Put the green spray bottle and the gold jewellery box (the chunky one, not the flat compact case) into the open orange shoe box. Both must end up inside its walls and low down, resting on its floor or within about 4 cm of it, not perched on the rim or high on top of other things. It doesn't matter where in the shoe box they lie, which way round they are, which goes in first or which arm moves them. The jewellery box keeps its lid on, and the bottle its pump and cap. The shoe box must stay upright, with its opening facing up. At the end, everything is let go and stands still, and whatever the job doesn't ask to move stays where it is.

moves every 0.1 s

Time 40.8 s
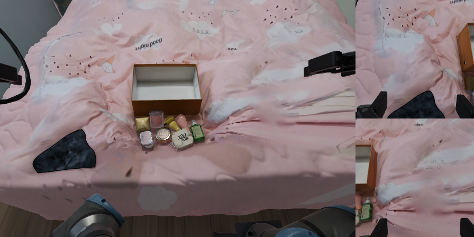C559 R587581333496587550600501505088 L405584322497587549600499507088

L505504501500500500478
L510509501499500500478
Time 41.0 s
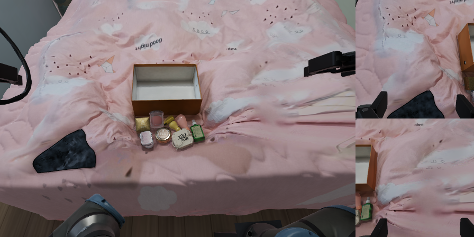C559 R587581333496587550600501505088 L406585322497587549600499507080

L524521502498499501479
L534530503497498502494
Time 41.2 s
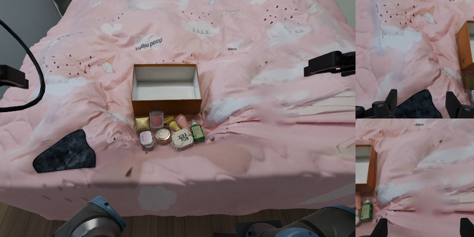C559 R587581333496587550600501505088 L410589323497588548600500508066

L548542505496498502500
L552547506495498502500
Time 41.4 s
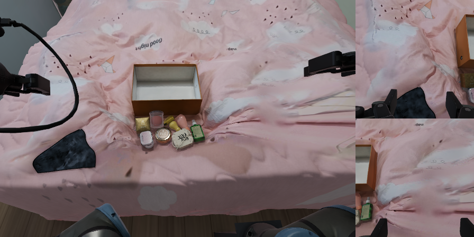C559 R587581333496587550600501505088 L418596323495589545600501509066

L556550506494498502500
L556550506494497502500
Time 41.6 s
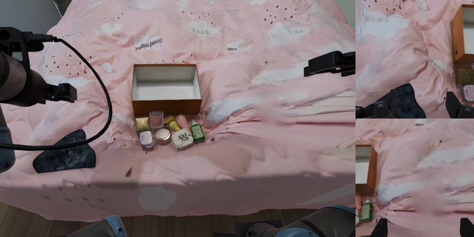C559 R587581333496587550600501505088 L428605325493590542599503511066

L557550506495497502500
L557551506495497502500
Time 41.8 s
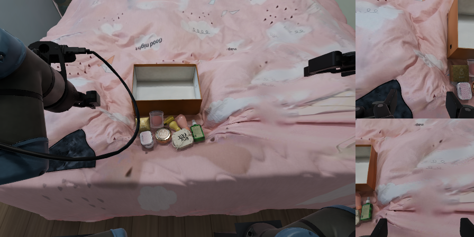C559 R587581333496587550600501505088 L439614326491592539599504513066

L556551506495497502500
L556551505494497502500
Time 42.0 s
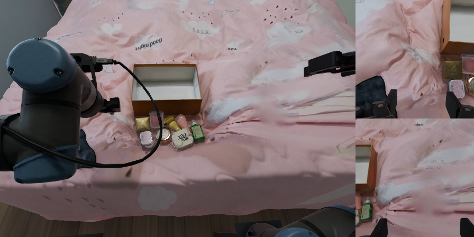C559 R587581333496587550600501505088 L449623327489593536599506514066

L556551506494497502500
L556551506494498502500
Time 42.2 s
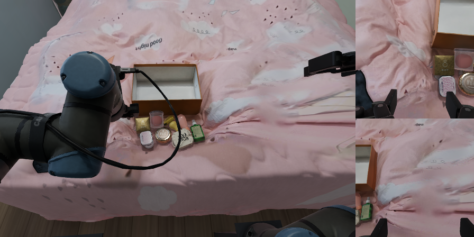C559 R587581333496587550600501505088 L459633328487594532598508516066

L548556509495498502500
L541560511496498502500
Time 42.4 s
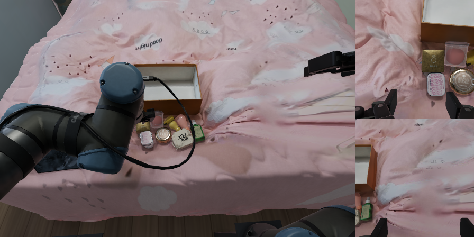C559 R587581333496587550600501505088 L468643330486595529598509517066

L524561513497498501500
L513557512
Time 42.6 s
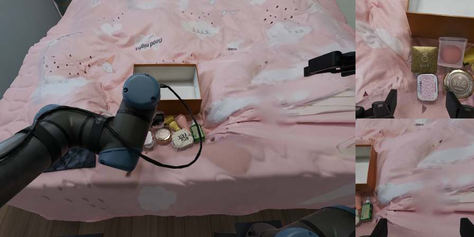C559 R587581333496587550600501505088 L472653332485595527598510518066

L502541510
L500528507
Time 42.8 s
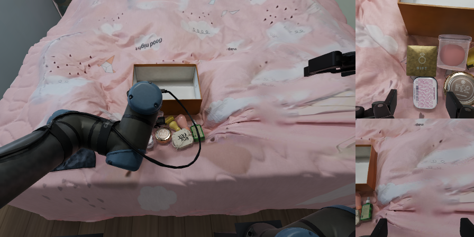C559 R587581333496587550600501505088 L472661334485595527598510518066

L499512503
L499506501
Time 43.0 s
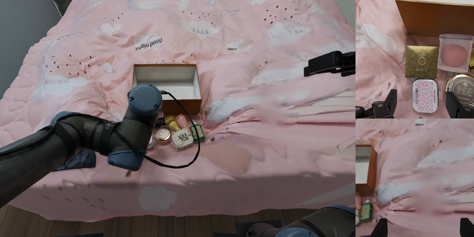C559 R587581333496587550600501505088 L472663335485595527598510518066

hold
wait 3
L499506503
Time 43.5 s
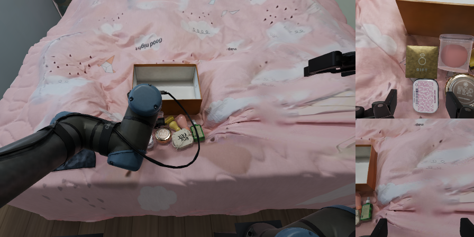C559 R587581333496587550600501505088 L472663335485595527598510518066

L498511506
L496521511
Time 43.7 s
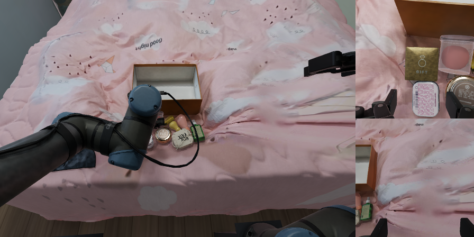C559 R587581333496587550600501505088 L472665336485595527598510518066

L496527513
L495529512
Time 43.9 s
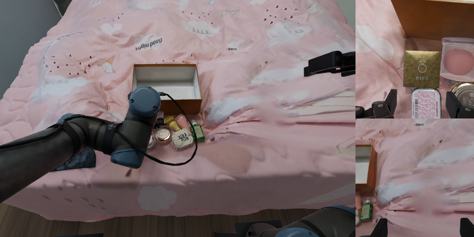C559 R587581333496587550600501505088 L471670338485595527598510518066

L496525509
L496521507
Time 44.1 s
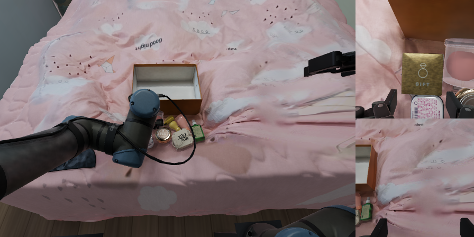C559 R587581333496587550600501505088 L470675340485595527598510518066

L497520506
L497518505
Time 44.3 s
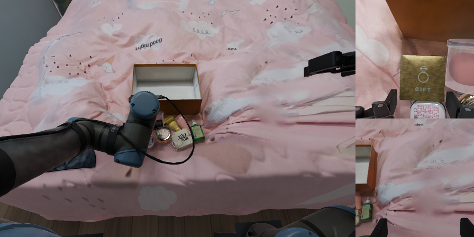C559 R587581333496587550600501505088 L470677341485595527598510518066

L498516504
L498512504
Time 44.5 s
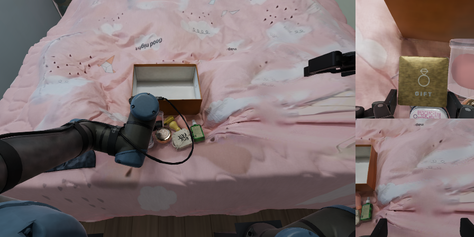C559 R587581333496587550600501505088 L469681342485595527598510518066

L499509504
L499505502
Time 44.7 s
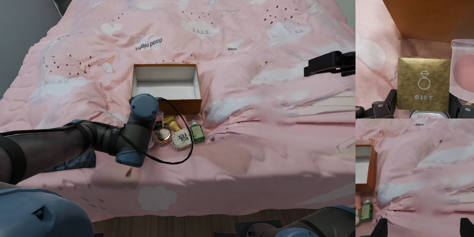C559 R587581333496587550600501505088 L469682342485595526598510518066

L500502501
L500500501501500500460
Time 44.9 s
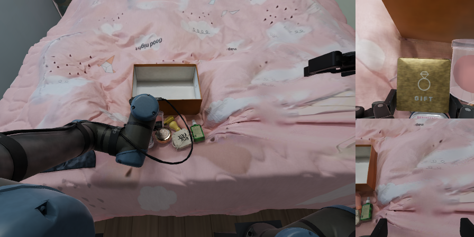C559 R587581333496587550600501505088 L469683343485595527598510518066

L500500500501500500460
L500500500500500500460
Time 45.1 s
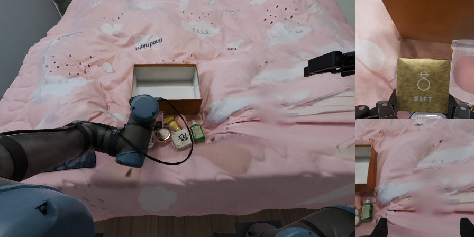C559 R587581333496587550600501505088 L469682343485595527598510518059

L500500500500500500460
L500495499500500500460
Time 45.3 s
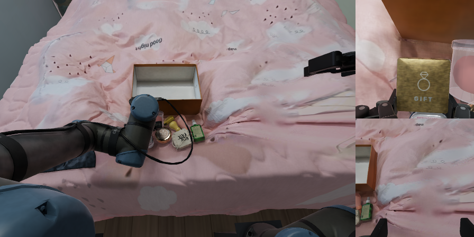C559 R587581333496587550600501505088 L469682343485595527598510518059

L500489499500500500460
L500479499
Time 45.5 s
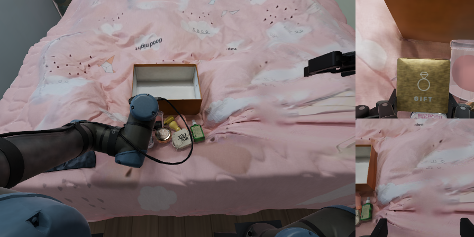C559 R587581333496587550600501505088 L469680342485595527598510518059

L500473500
L500462501
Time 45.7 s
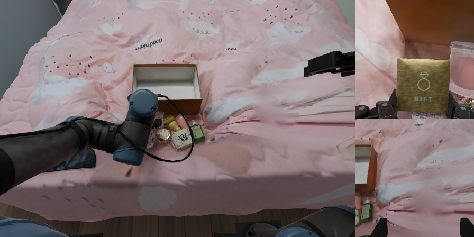C559 R587581333496587550600501505088 L469677342485595527598510518059

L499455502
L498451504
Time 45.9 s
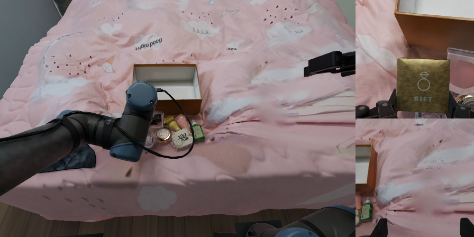C559 R587581333496587550600501505088 L468667342485595527598510518059

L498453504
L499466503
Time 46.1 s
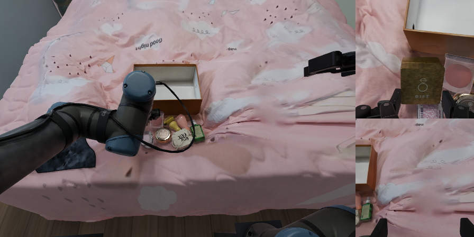C559 R587581333496587550600501505088 L468659343485595527598510518052

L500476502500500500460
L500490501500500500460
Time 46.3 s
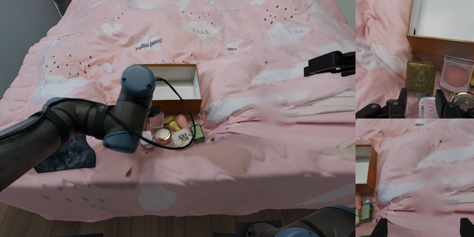C559 R587581333496587550600501505088 L468656343485595527598510518036

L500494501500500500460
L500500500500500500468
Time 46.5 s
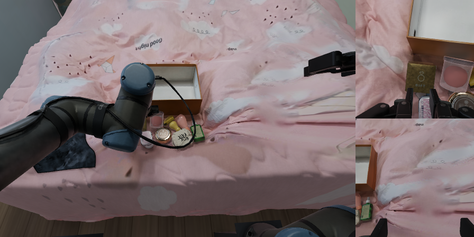C559 R587581333496587550600501505088 L468655343485595527598510518018

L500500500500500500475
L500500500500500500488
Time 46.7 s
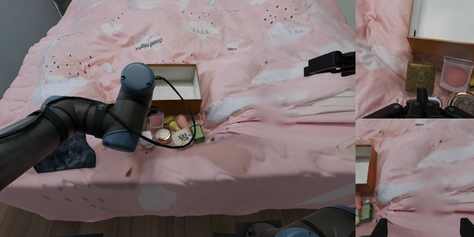C559 R587581333496587550600501505088 L468655343485595527598510518000

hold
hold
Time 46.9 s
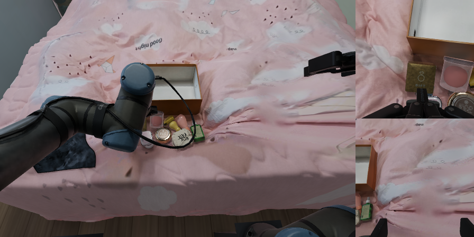C559 R587581333496587550600501505088 L468655343485595527598510518000

L499504503500500500540
L498509506500501501540
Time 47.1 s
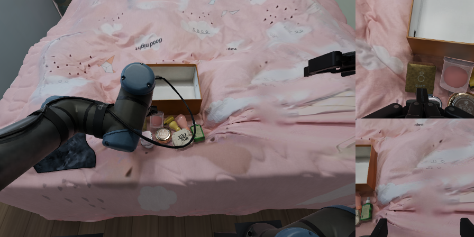C559 R587581333496587550600501505088 L468656344485595527598510518007

L497519512500502502540
L496525515500503502540
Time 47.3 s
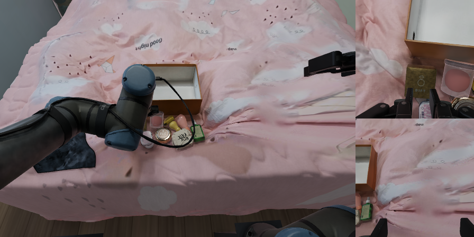C559 R587581333496587550600501505088 L467659346484595527598511516031

L495530518499503502538
L494530518499503503526
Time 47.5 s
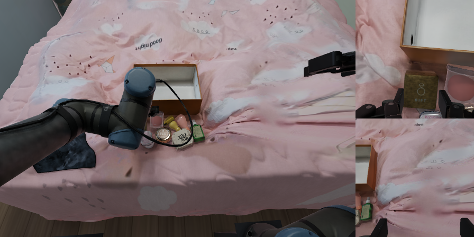C559 R587581333496587550600501505088 L466665349484595527598513514054

L496524515499503502515
L497516512
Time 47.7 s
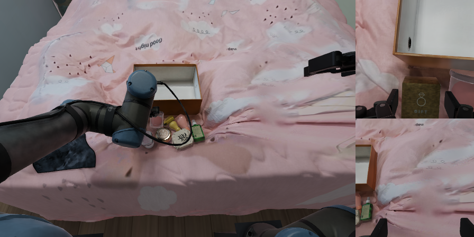C559 R587581333496587550600501505088 L466669351483595527598514513063

L498507506
L499503503
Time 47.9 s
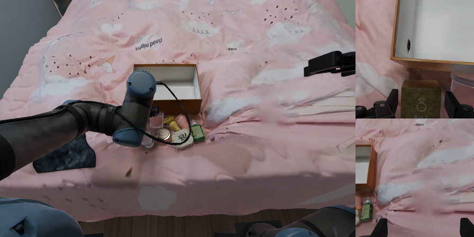C559 R587581333496587550600501505088 L465671352483595527598514512063

hold
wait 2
L500504502501500501500
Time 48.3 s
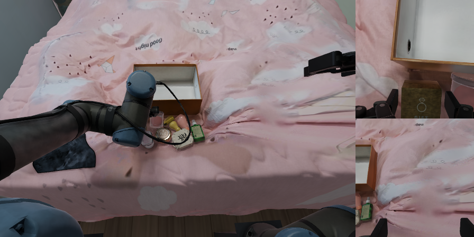C559 R587581333496587550600501505088 L465671353483595527598514512063

L499509503
L497515504
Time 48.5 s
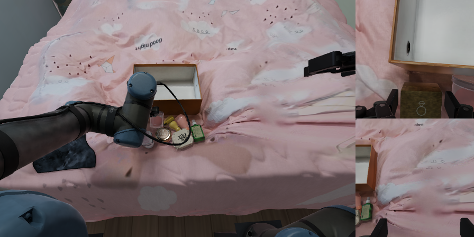C559 R587581333496587550600501505088 L465672353482594528598515512063

L497516503
L496516503
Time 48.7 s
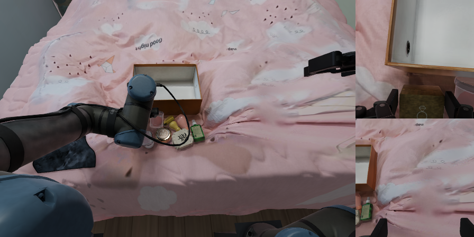C559 R587581333496587550600501505088 L464675354482594528598515512063

L497514503
L497512503
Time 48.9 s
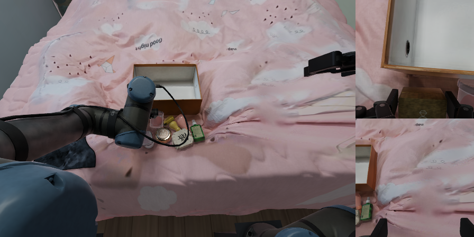C559 R587581333496587550600501505088 L464677355482594528598515512063

L498511502
L499507501
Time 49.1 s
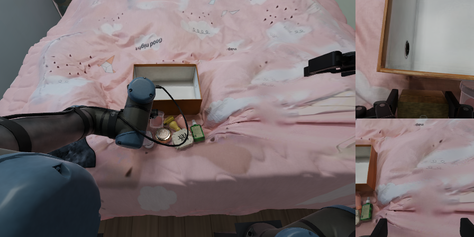C559 R587581333496587550600501505088 L464679355482594528598515512063

L499504500
L500500500500500500460
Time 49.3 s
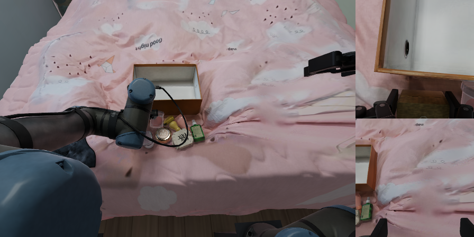C559 R587581333496587550600501505088 L463680355482594528598515512063

L500500500500500500460
L500500500500500500460
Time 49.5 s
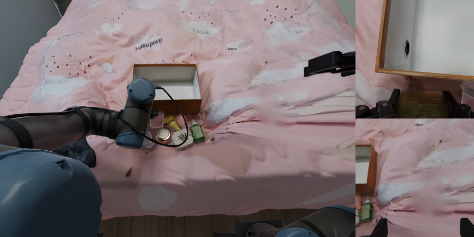C559 R587581333496587550600501505088 L463680355482594528598515512059

L500500500500500500460
L500495499500500500460
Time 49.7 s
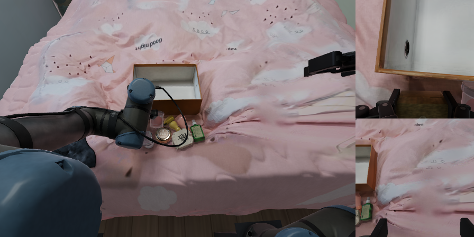C559 R587581333496587550600501505088 L463679355482594528598515512059

L500489499500500500460
L500479499
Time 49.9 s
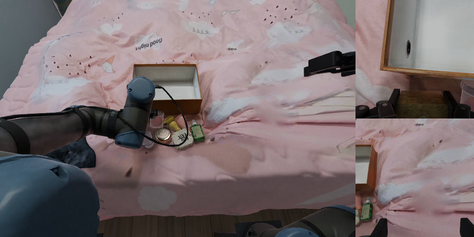C559 R587581333496587550600501505088 L463677355482594527598515512059

L501473500
L500462501
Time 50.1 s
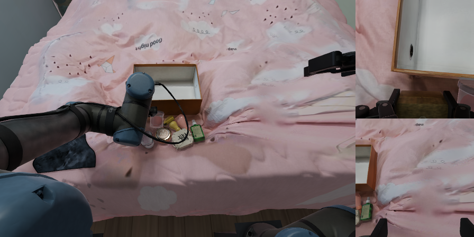C559 R587581333496587550600501505088 L463672355482595527598515512059

L499456502
L499451503
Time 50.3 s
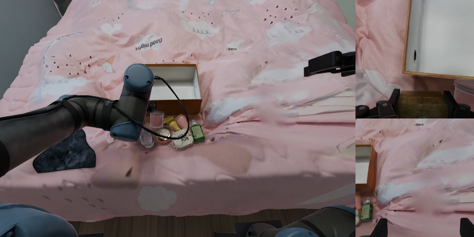C559 R587581333496587550600501505088 L463664355482594527598515512059

L498454502
L499465502
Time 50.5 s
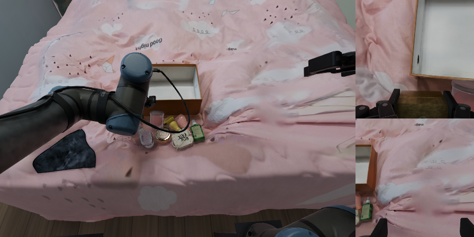C559 R587581333496587550600501505088 L463656356482594528598515512059

L499476501
L500490501
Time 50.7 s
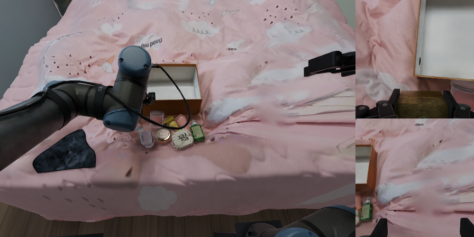C559 R587581333496587550600501505088 L463653356482594528598515512059

L500495500
hold
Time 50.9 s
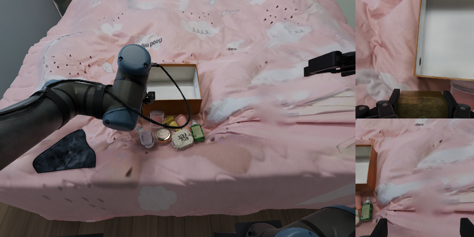C559 R587581333496587550600501505088 L463652356482594528598515512059

hold
R495505501499500500464 L500493501
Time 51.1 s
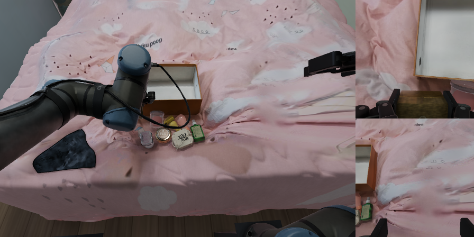C559 R587581333496587550600501505087 L463652356482594528598515512059

R491509501498500499464 L501486502499500499490
R478523503495499498465 L506470512497501498490
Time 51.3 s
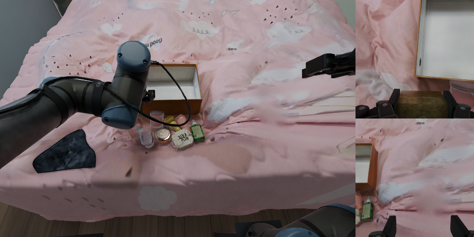C559 R585583333496587549600501505061 L463649356483595527598514512059

R468532505493498497483 L511460521496501497490
R455545507490498496500 L521465542495502496490
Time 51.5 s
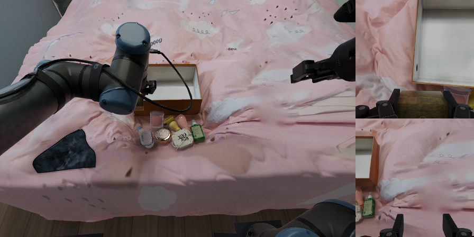C559 R579590334497590544600499507052 L465642361485596524599513511059

R450549508489498495500 L528480555494501495490
R447553508488498495500 L534498566493502494490
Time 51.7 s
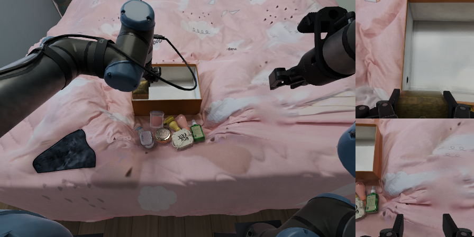C559 R569599336500593538600497508052 L471639372488597521599510510059

R447553508488497495500 L534506566492502494490
R447553508488497495500 L527532552493502494490
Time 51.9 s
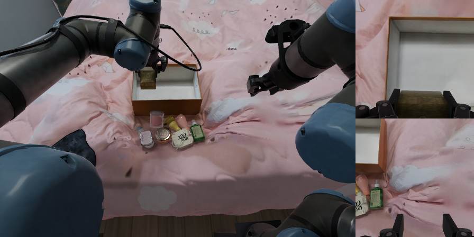C559 R560608337502595531599494510052 L476640384493598516599506508059

R447553508488497495500 L520552539494501495490
R447553508488498495500 L509570518495501496490
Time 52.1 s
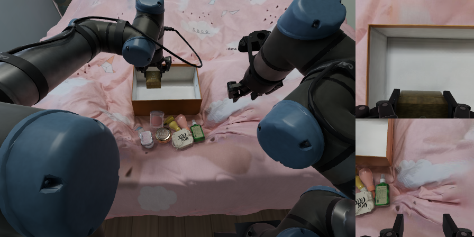C559 R550617339505597524599492512052 L480651390496599513600503507059

R447553508488498495500 L503573510496501497490
R446553508488497495500 L500565502497501498490
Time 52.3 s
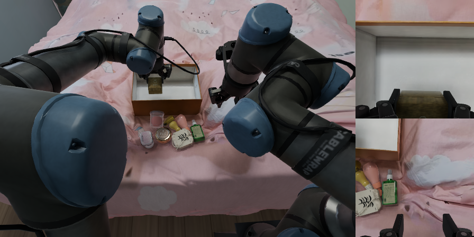C559 R541627340508598516598490514052 L480663391498599511600502506059

R447552508489497495500 L500556501497500498490
R455558507489497495500 L500536501
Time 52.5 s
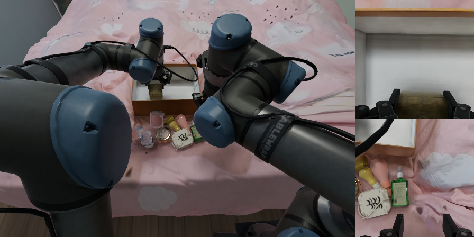C559 R532637341511599510598488517052 L480672392499600509600501506059

R462563507490498496500 L499527500
R478562505493499498500 L500517500
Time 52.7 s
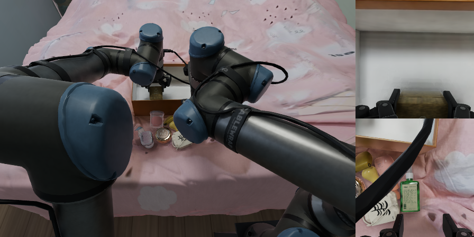C559 R525648342513599504597486519052 L480676392499600509600500506059

R487557504 L500516500
R498542501 L500510499
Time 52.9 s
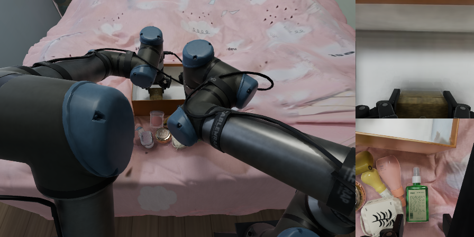C559 R524658343513599502597486519052 L480679392499600509600500506059

R500529501 L500505499
R501512500 L500502499
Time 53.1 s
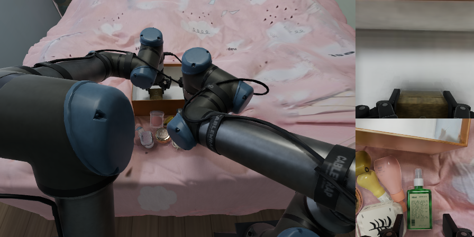C559 R524662343513599502597486519052 L480679392499600509600500506059

R501506500
hold
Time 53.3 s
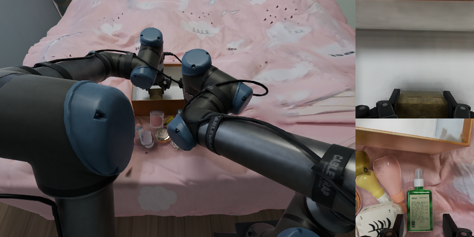C559 R524663343513599502597486519052 L480680392499600509600500506059

hold
R500505503500500499474 L500500500500500500518
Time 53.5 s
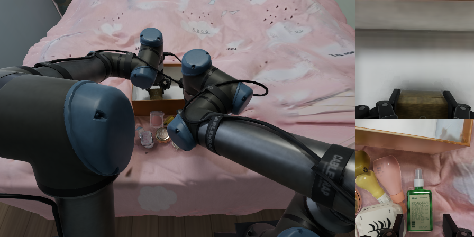C559 R524663343513599502597486519051 L480680392499600509600500506059

R500510507500500499474 L500500500500500500518
R499519515501499499475 L500493499500500500518
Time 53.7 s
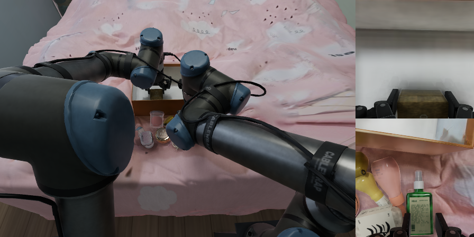C559 R524665345514599502597486520030 L480680392499600509600500506068

R498525521501499500492 L500486499500500500514
R498528520 L500470499
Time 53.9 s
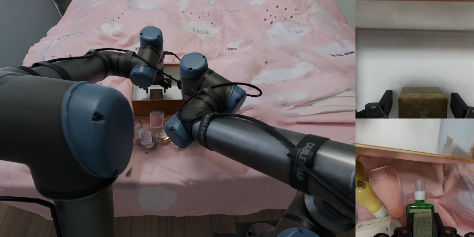C559 R523670348514599503597486520026 L480677391499600508600500506076

R499527516 L500459499
R501523509 L500440498
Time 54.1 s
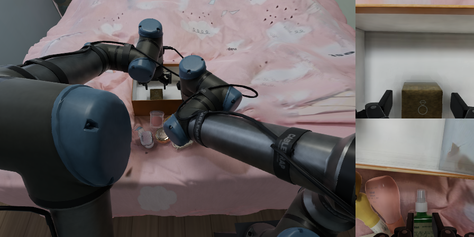C559 R523675351514599503597486520026 L480669391499600508600500506076

R503521505 L500429498
R503517501 L494421496
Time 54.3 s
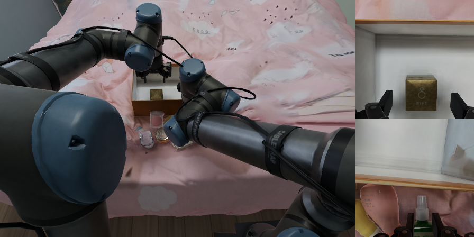C559 R523678352514599503597486520026 L480656391499600508600500506076

R503515501 L487423493
R502512501 L465437487
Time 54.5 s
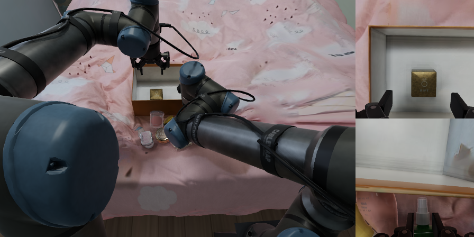C559 R524680352514599503597486520026 L478646390499600508600500506076

R502510501 L448449484
R501506500 L432466480
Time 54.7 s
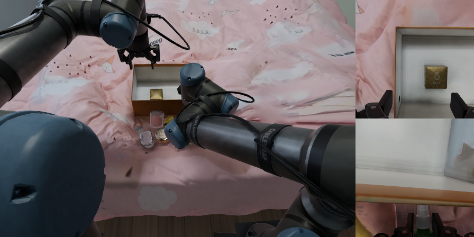C559 R524682352514599503597486520026 L466635386499600509600500506076

R501503500 L429472478
R501500500500500499474 L433479479
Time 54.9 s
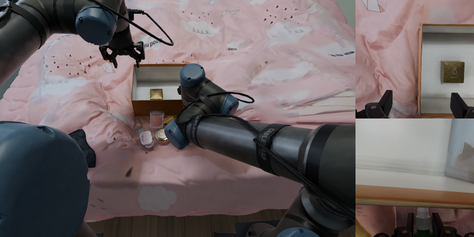C559 R524683352514599503597486520025 L454630382499600509600500506076

R501500500500500499474 L440481481
R501500500500500499475 L458487487
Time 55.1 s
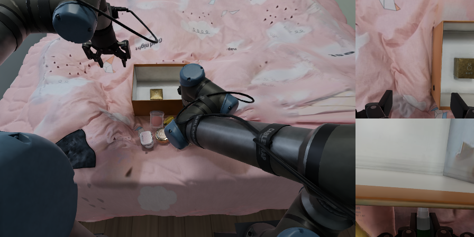C559 R524683352515599503597485520018 L443627379499600509600500506076

R499500500500500500482 L471491491
R499495500500500500482 L488495496
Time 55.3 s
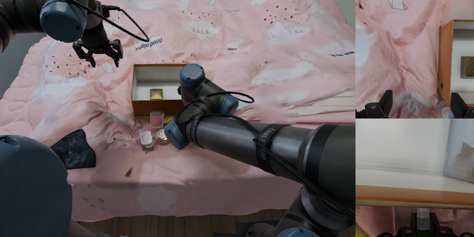C559 R524683352515599503597485520019 L439626378499600509600500506076

R499489499500500500482 L495497497
R499479499
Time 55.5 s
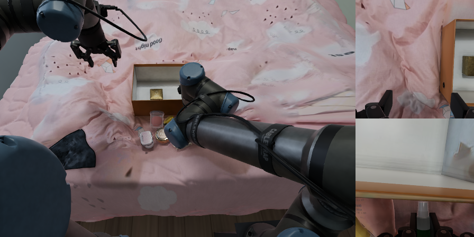C559 R524681351515599503597485520019 L438625378499600509600500506076

R499473499
R500462500
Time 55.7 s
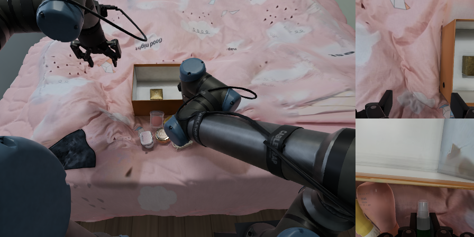C559 R524676351515599503597485520019 L438625378499600509600500506076

R500455501
R500451502
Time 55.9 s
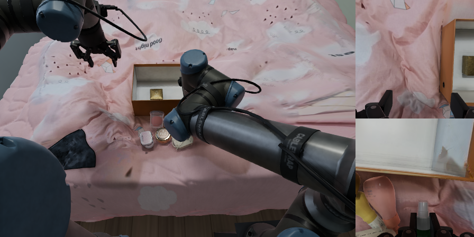C559 R524667351515599503597485520019 L438625377499600509600500506076

R500454502
R501466501
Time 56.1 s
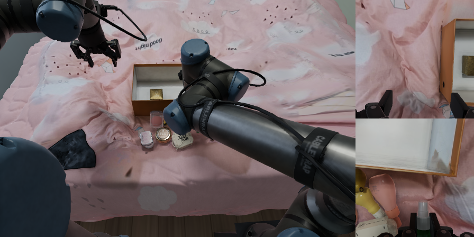C559 R524660352515599503597485520019 L438625377499600509600500506076

R501476501
R501490500
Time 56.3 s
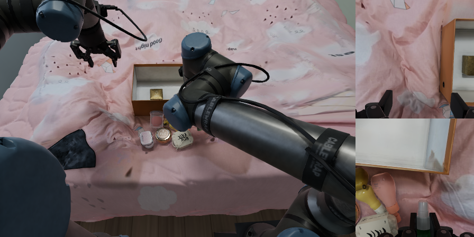C559 R525656352515599503597485520019 L438625377499600509600500506076

R500494501
hold
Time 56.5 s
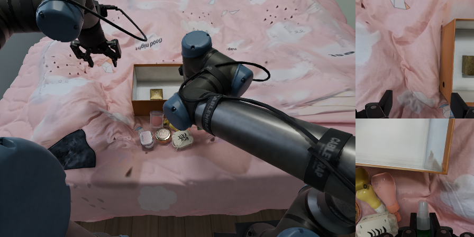C559 R524656352515599503597485520019 L438625377499600509600500506076

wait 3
R500493501
R499486502
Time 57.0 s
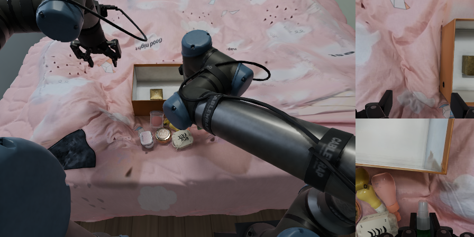C559 R524654352515599503597485520019 L438625377499600509600500506076

R495470510502501502490
R492459517503502503490
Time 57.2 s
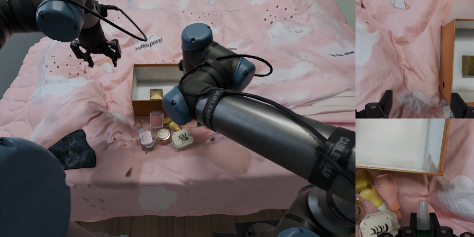C559 R523649354514599504597486520019 L438625377499600509600500506076

R482461537505503504490
R474472552506503504490
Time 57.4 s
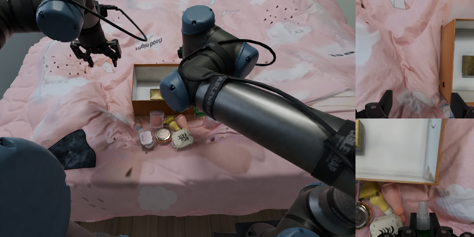C559 R520641360511599507598488517019 L438625377499600509600500506076

R467488566507503504490
R466496567506503504490
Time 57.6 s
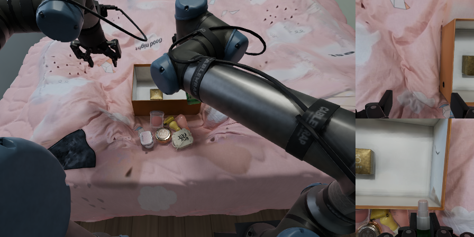C559 R514639372509599511598489515019 L438625377499600509600500506076

R466507568506504504490
R467512567506504504490
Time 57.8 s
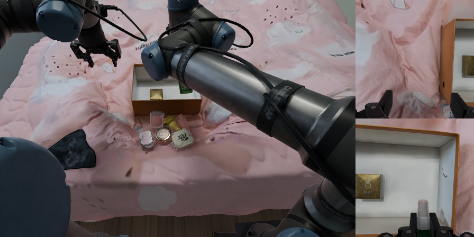C559 R508640384507599515599492512019 L438625377499600509600500506076

R476535553506504504490
R484553539505503504490
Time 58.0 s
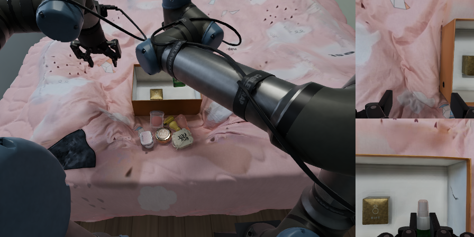C559 R503646394504598518599494510019 L438625377499600509600500506076

R494571521504503503490
R498573514504502502490
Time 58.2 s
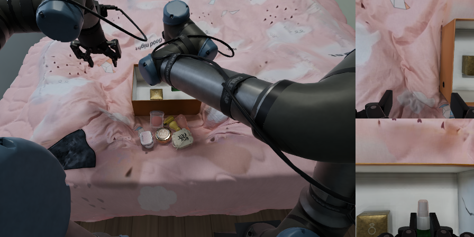C559 R502659398503598521600496508019 L438625377499600509600500506076

R501565506503502502490
R501554505503501502490
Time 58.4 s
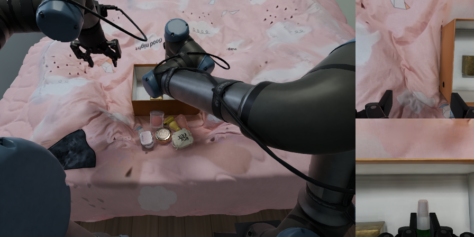C559 R502670399502597523600497507019 L438625377499600509600500506076

R501536503
R500527502
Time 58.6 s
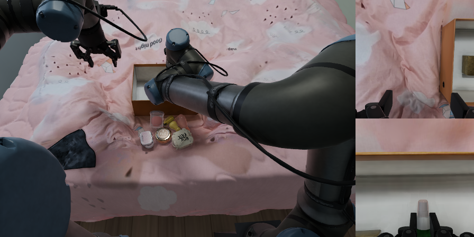C559 R502676400501597524600498507019 L438625377499600509600500506076

R501518502
R501516501
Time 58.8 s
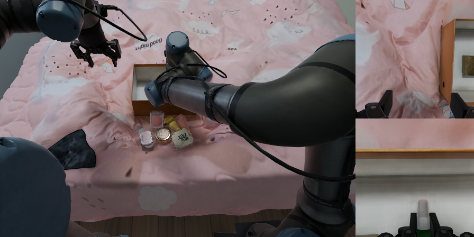C559 R502679400501597524600498507019 L438625377499600509600500506076

R501510500
R501505499
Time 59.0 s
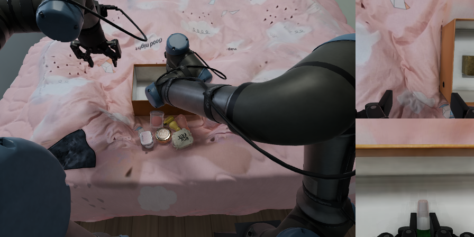C559 R502680400501597524600498507019 L438625377499600509600500506076

R500502500
hold
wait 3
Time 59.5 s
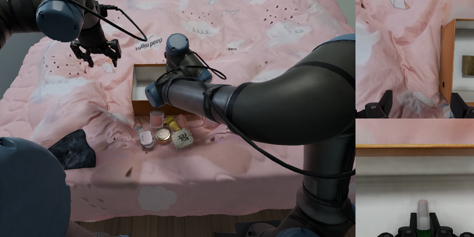C559 R502681400501597524600497507019 L438625377499600509600500506076

R500501500500501500518
R500500500500501500518
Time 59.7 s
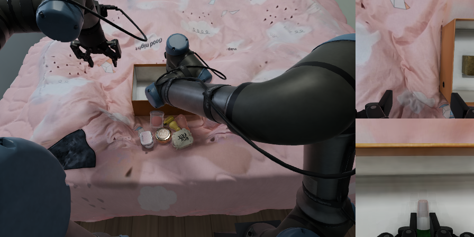C559 R502681400501597524600497506023 L438625377499600509600500506076

R500494499500500500518
R500487498500500500510
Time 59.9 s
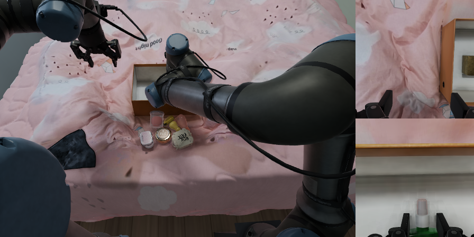C559 R502680400501597524600497506036 L438625377499600509600500506076

R500472497
R499462496
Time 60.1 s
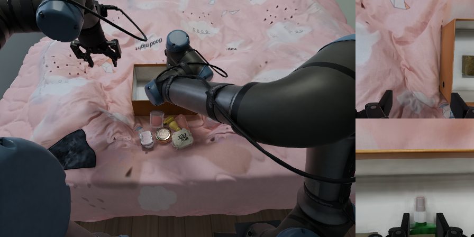C559 R502675400501597524600497506036 L438625377499600509600500506076

R498444494
R498433492
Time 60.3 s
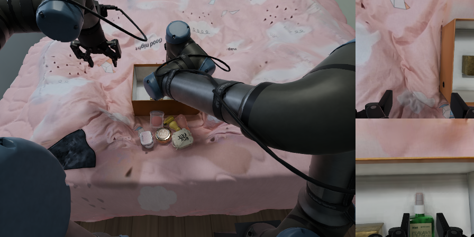C559 R502665399501597524600497506036 L438625377499600509600500506076

R498430492
R499437493
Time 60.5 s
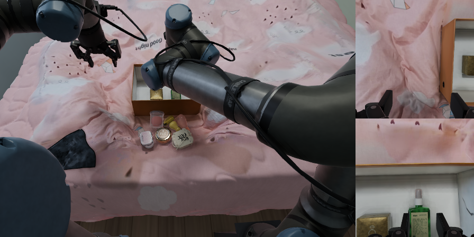C559 R502653397501597524600497506036 L438625377499600509600500506076

R499456495
R499469497
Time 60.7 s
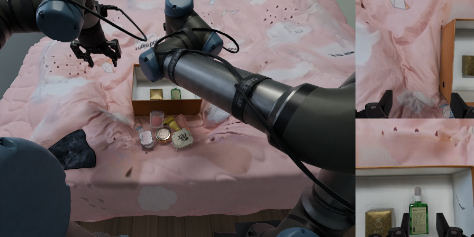C559 R502645397501597524600497506036 L438625377499600509600500506076

R499487498
R499493499
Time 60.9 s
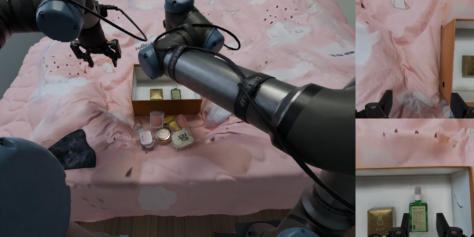C559 R502643396501597524600497506036 L438625377499600509600500506076

hold
hold
hold
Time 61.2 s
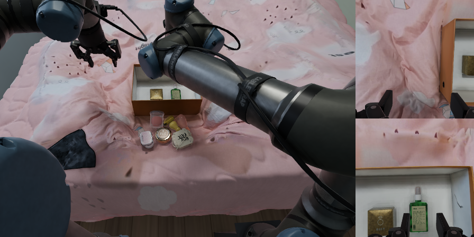C559 R502643396501597524600497506036 L438625377499600509600500506076

hold
hold
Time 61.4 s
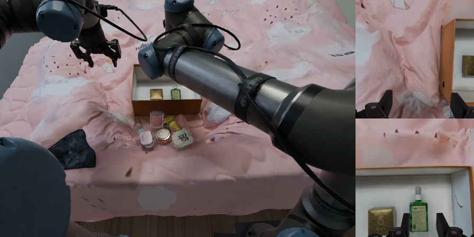C559 R502643396501597524600497506036 L438625377499600509600500506076

hold
hold
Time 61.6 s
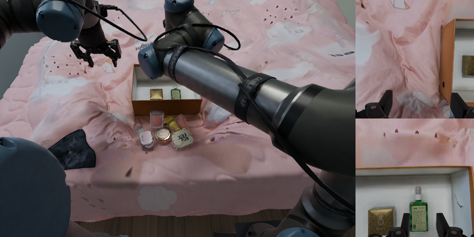C559 R502643396501597524600497506036 L438625377499600509600500506076

hold
hold
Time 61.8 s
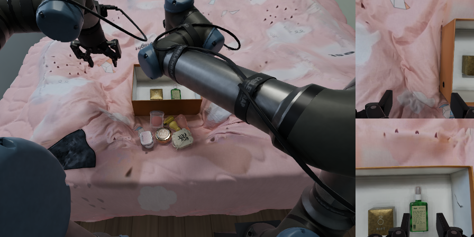C559 R502643396501597524600497506036 L438625377499600509600500506076

hold
hold
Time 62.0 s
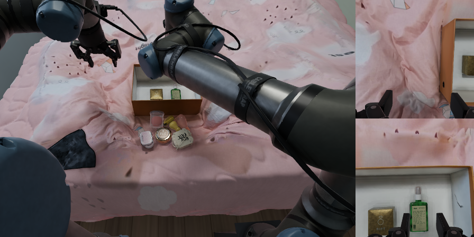C559 R502643396501597524600498506036 L438625377499600509600500506076

hold
hold
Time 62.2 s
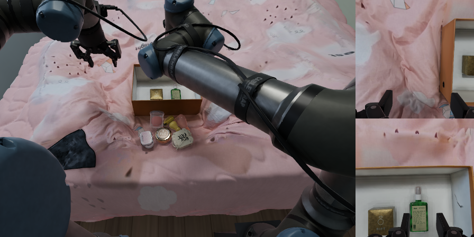C559 R502643396501597524600498506036 L438625377499600509600500506076

hold
hold
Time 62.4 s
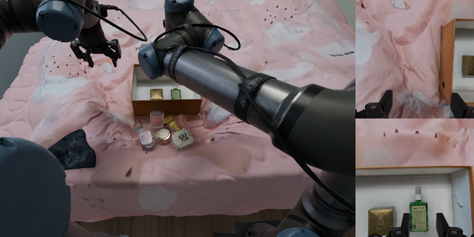C559 R502643396501597524600498506036 L438625377499600509600500506076

done
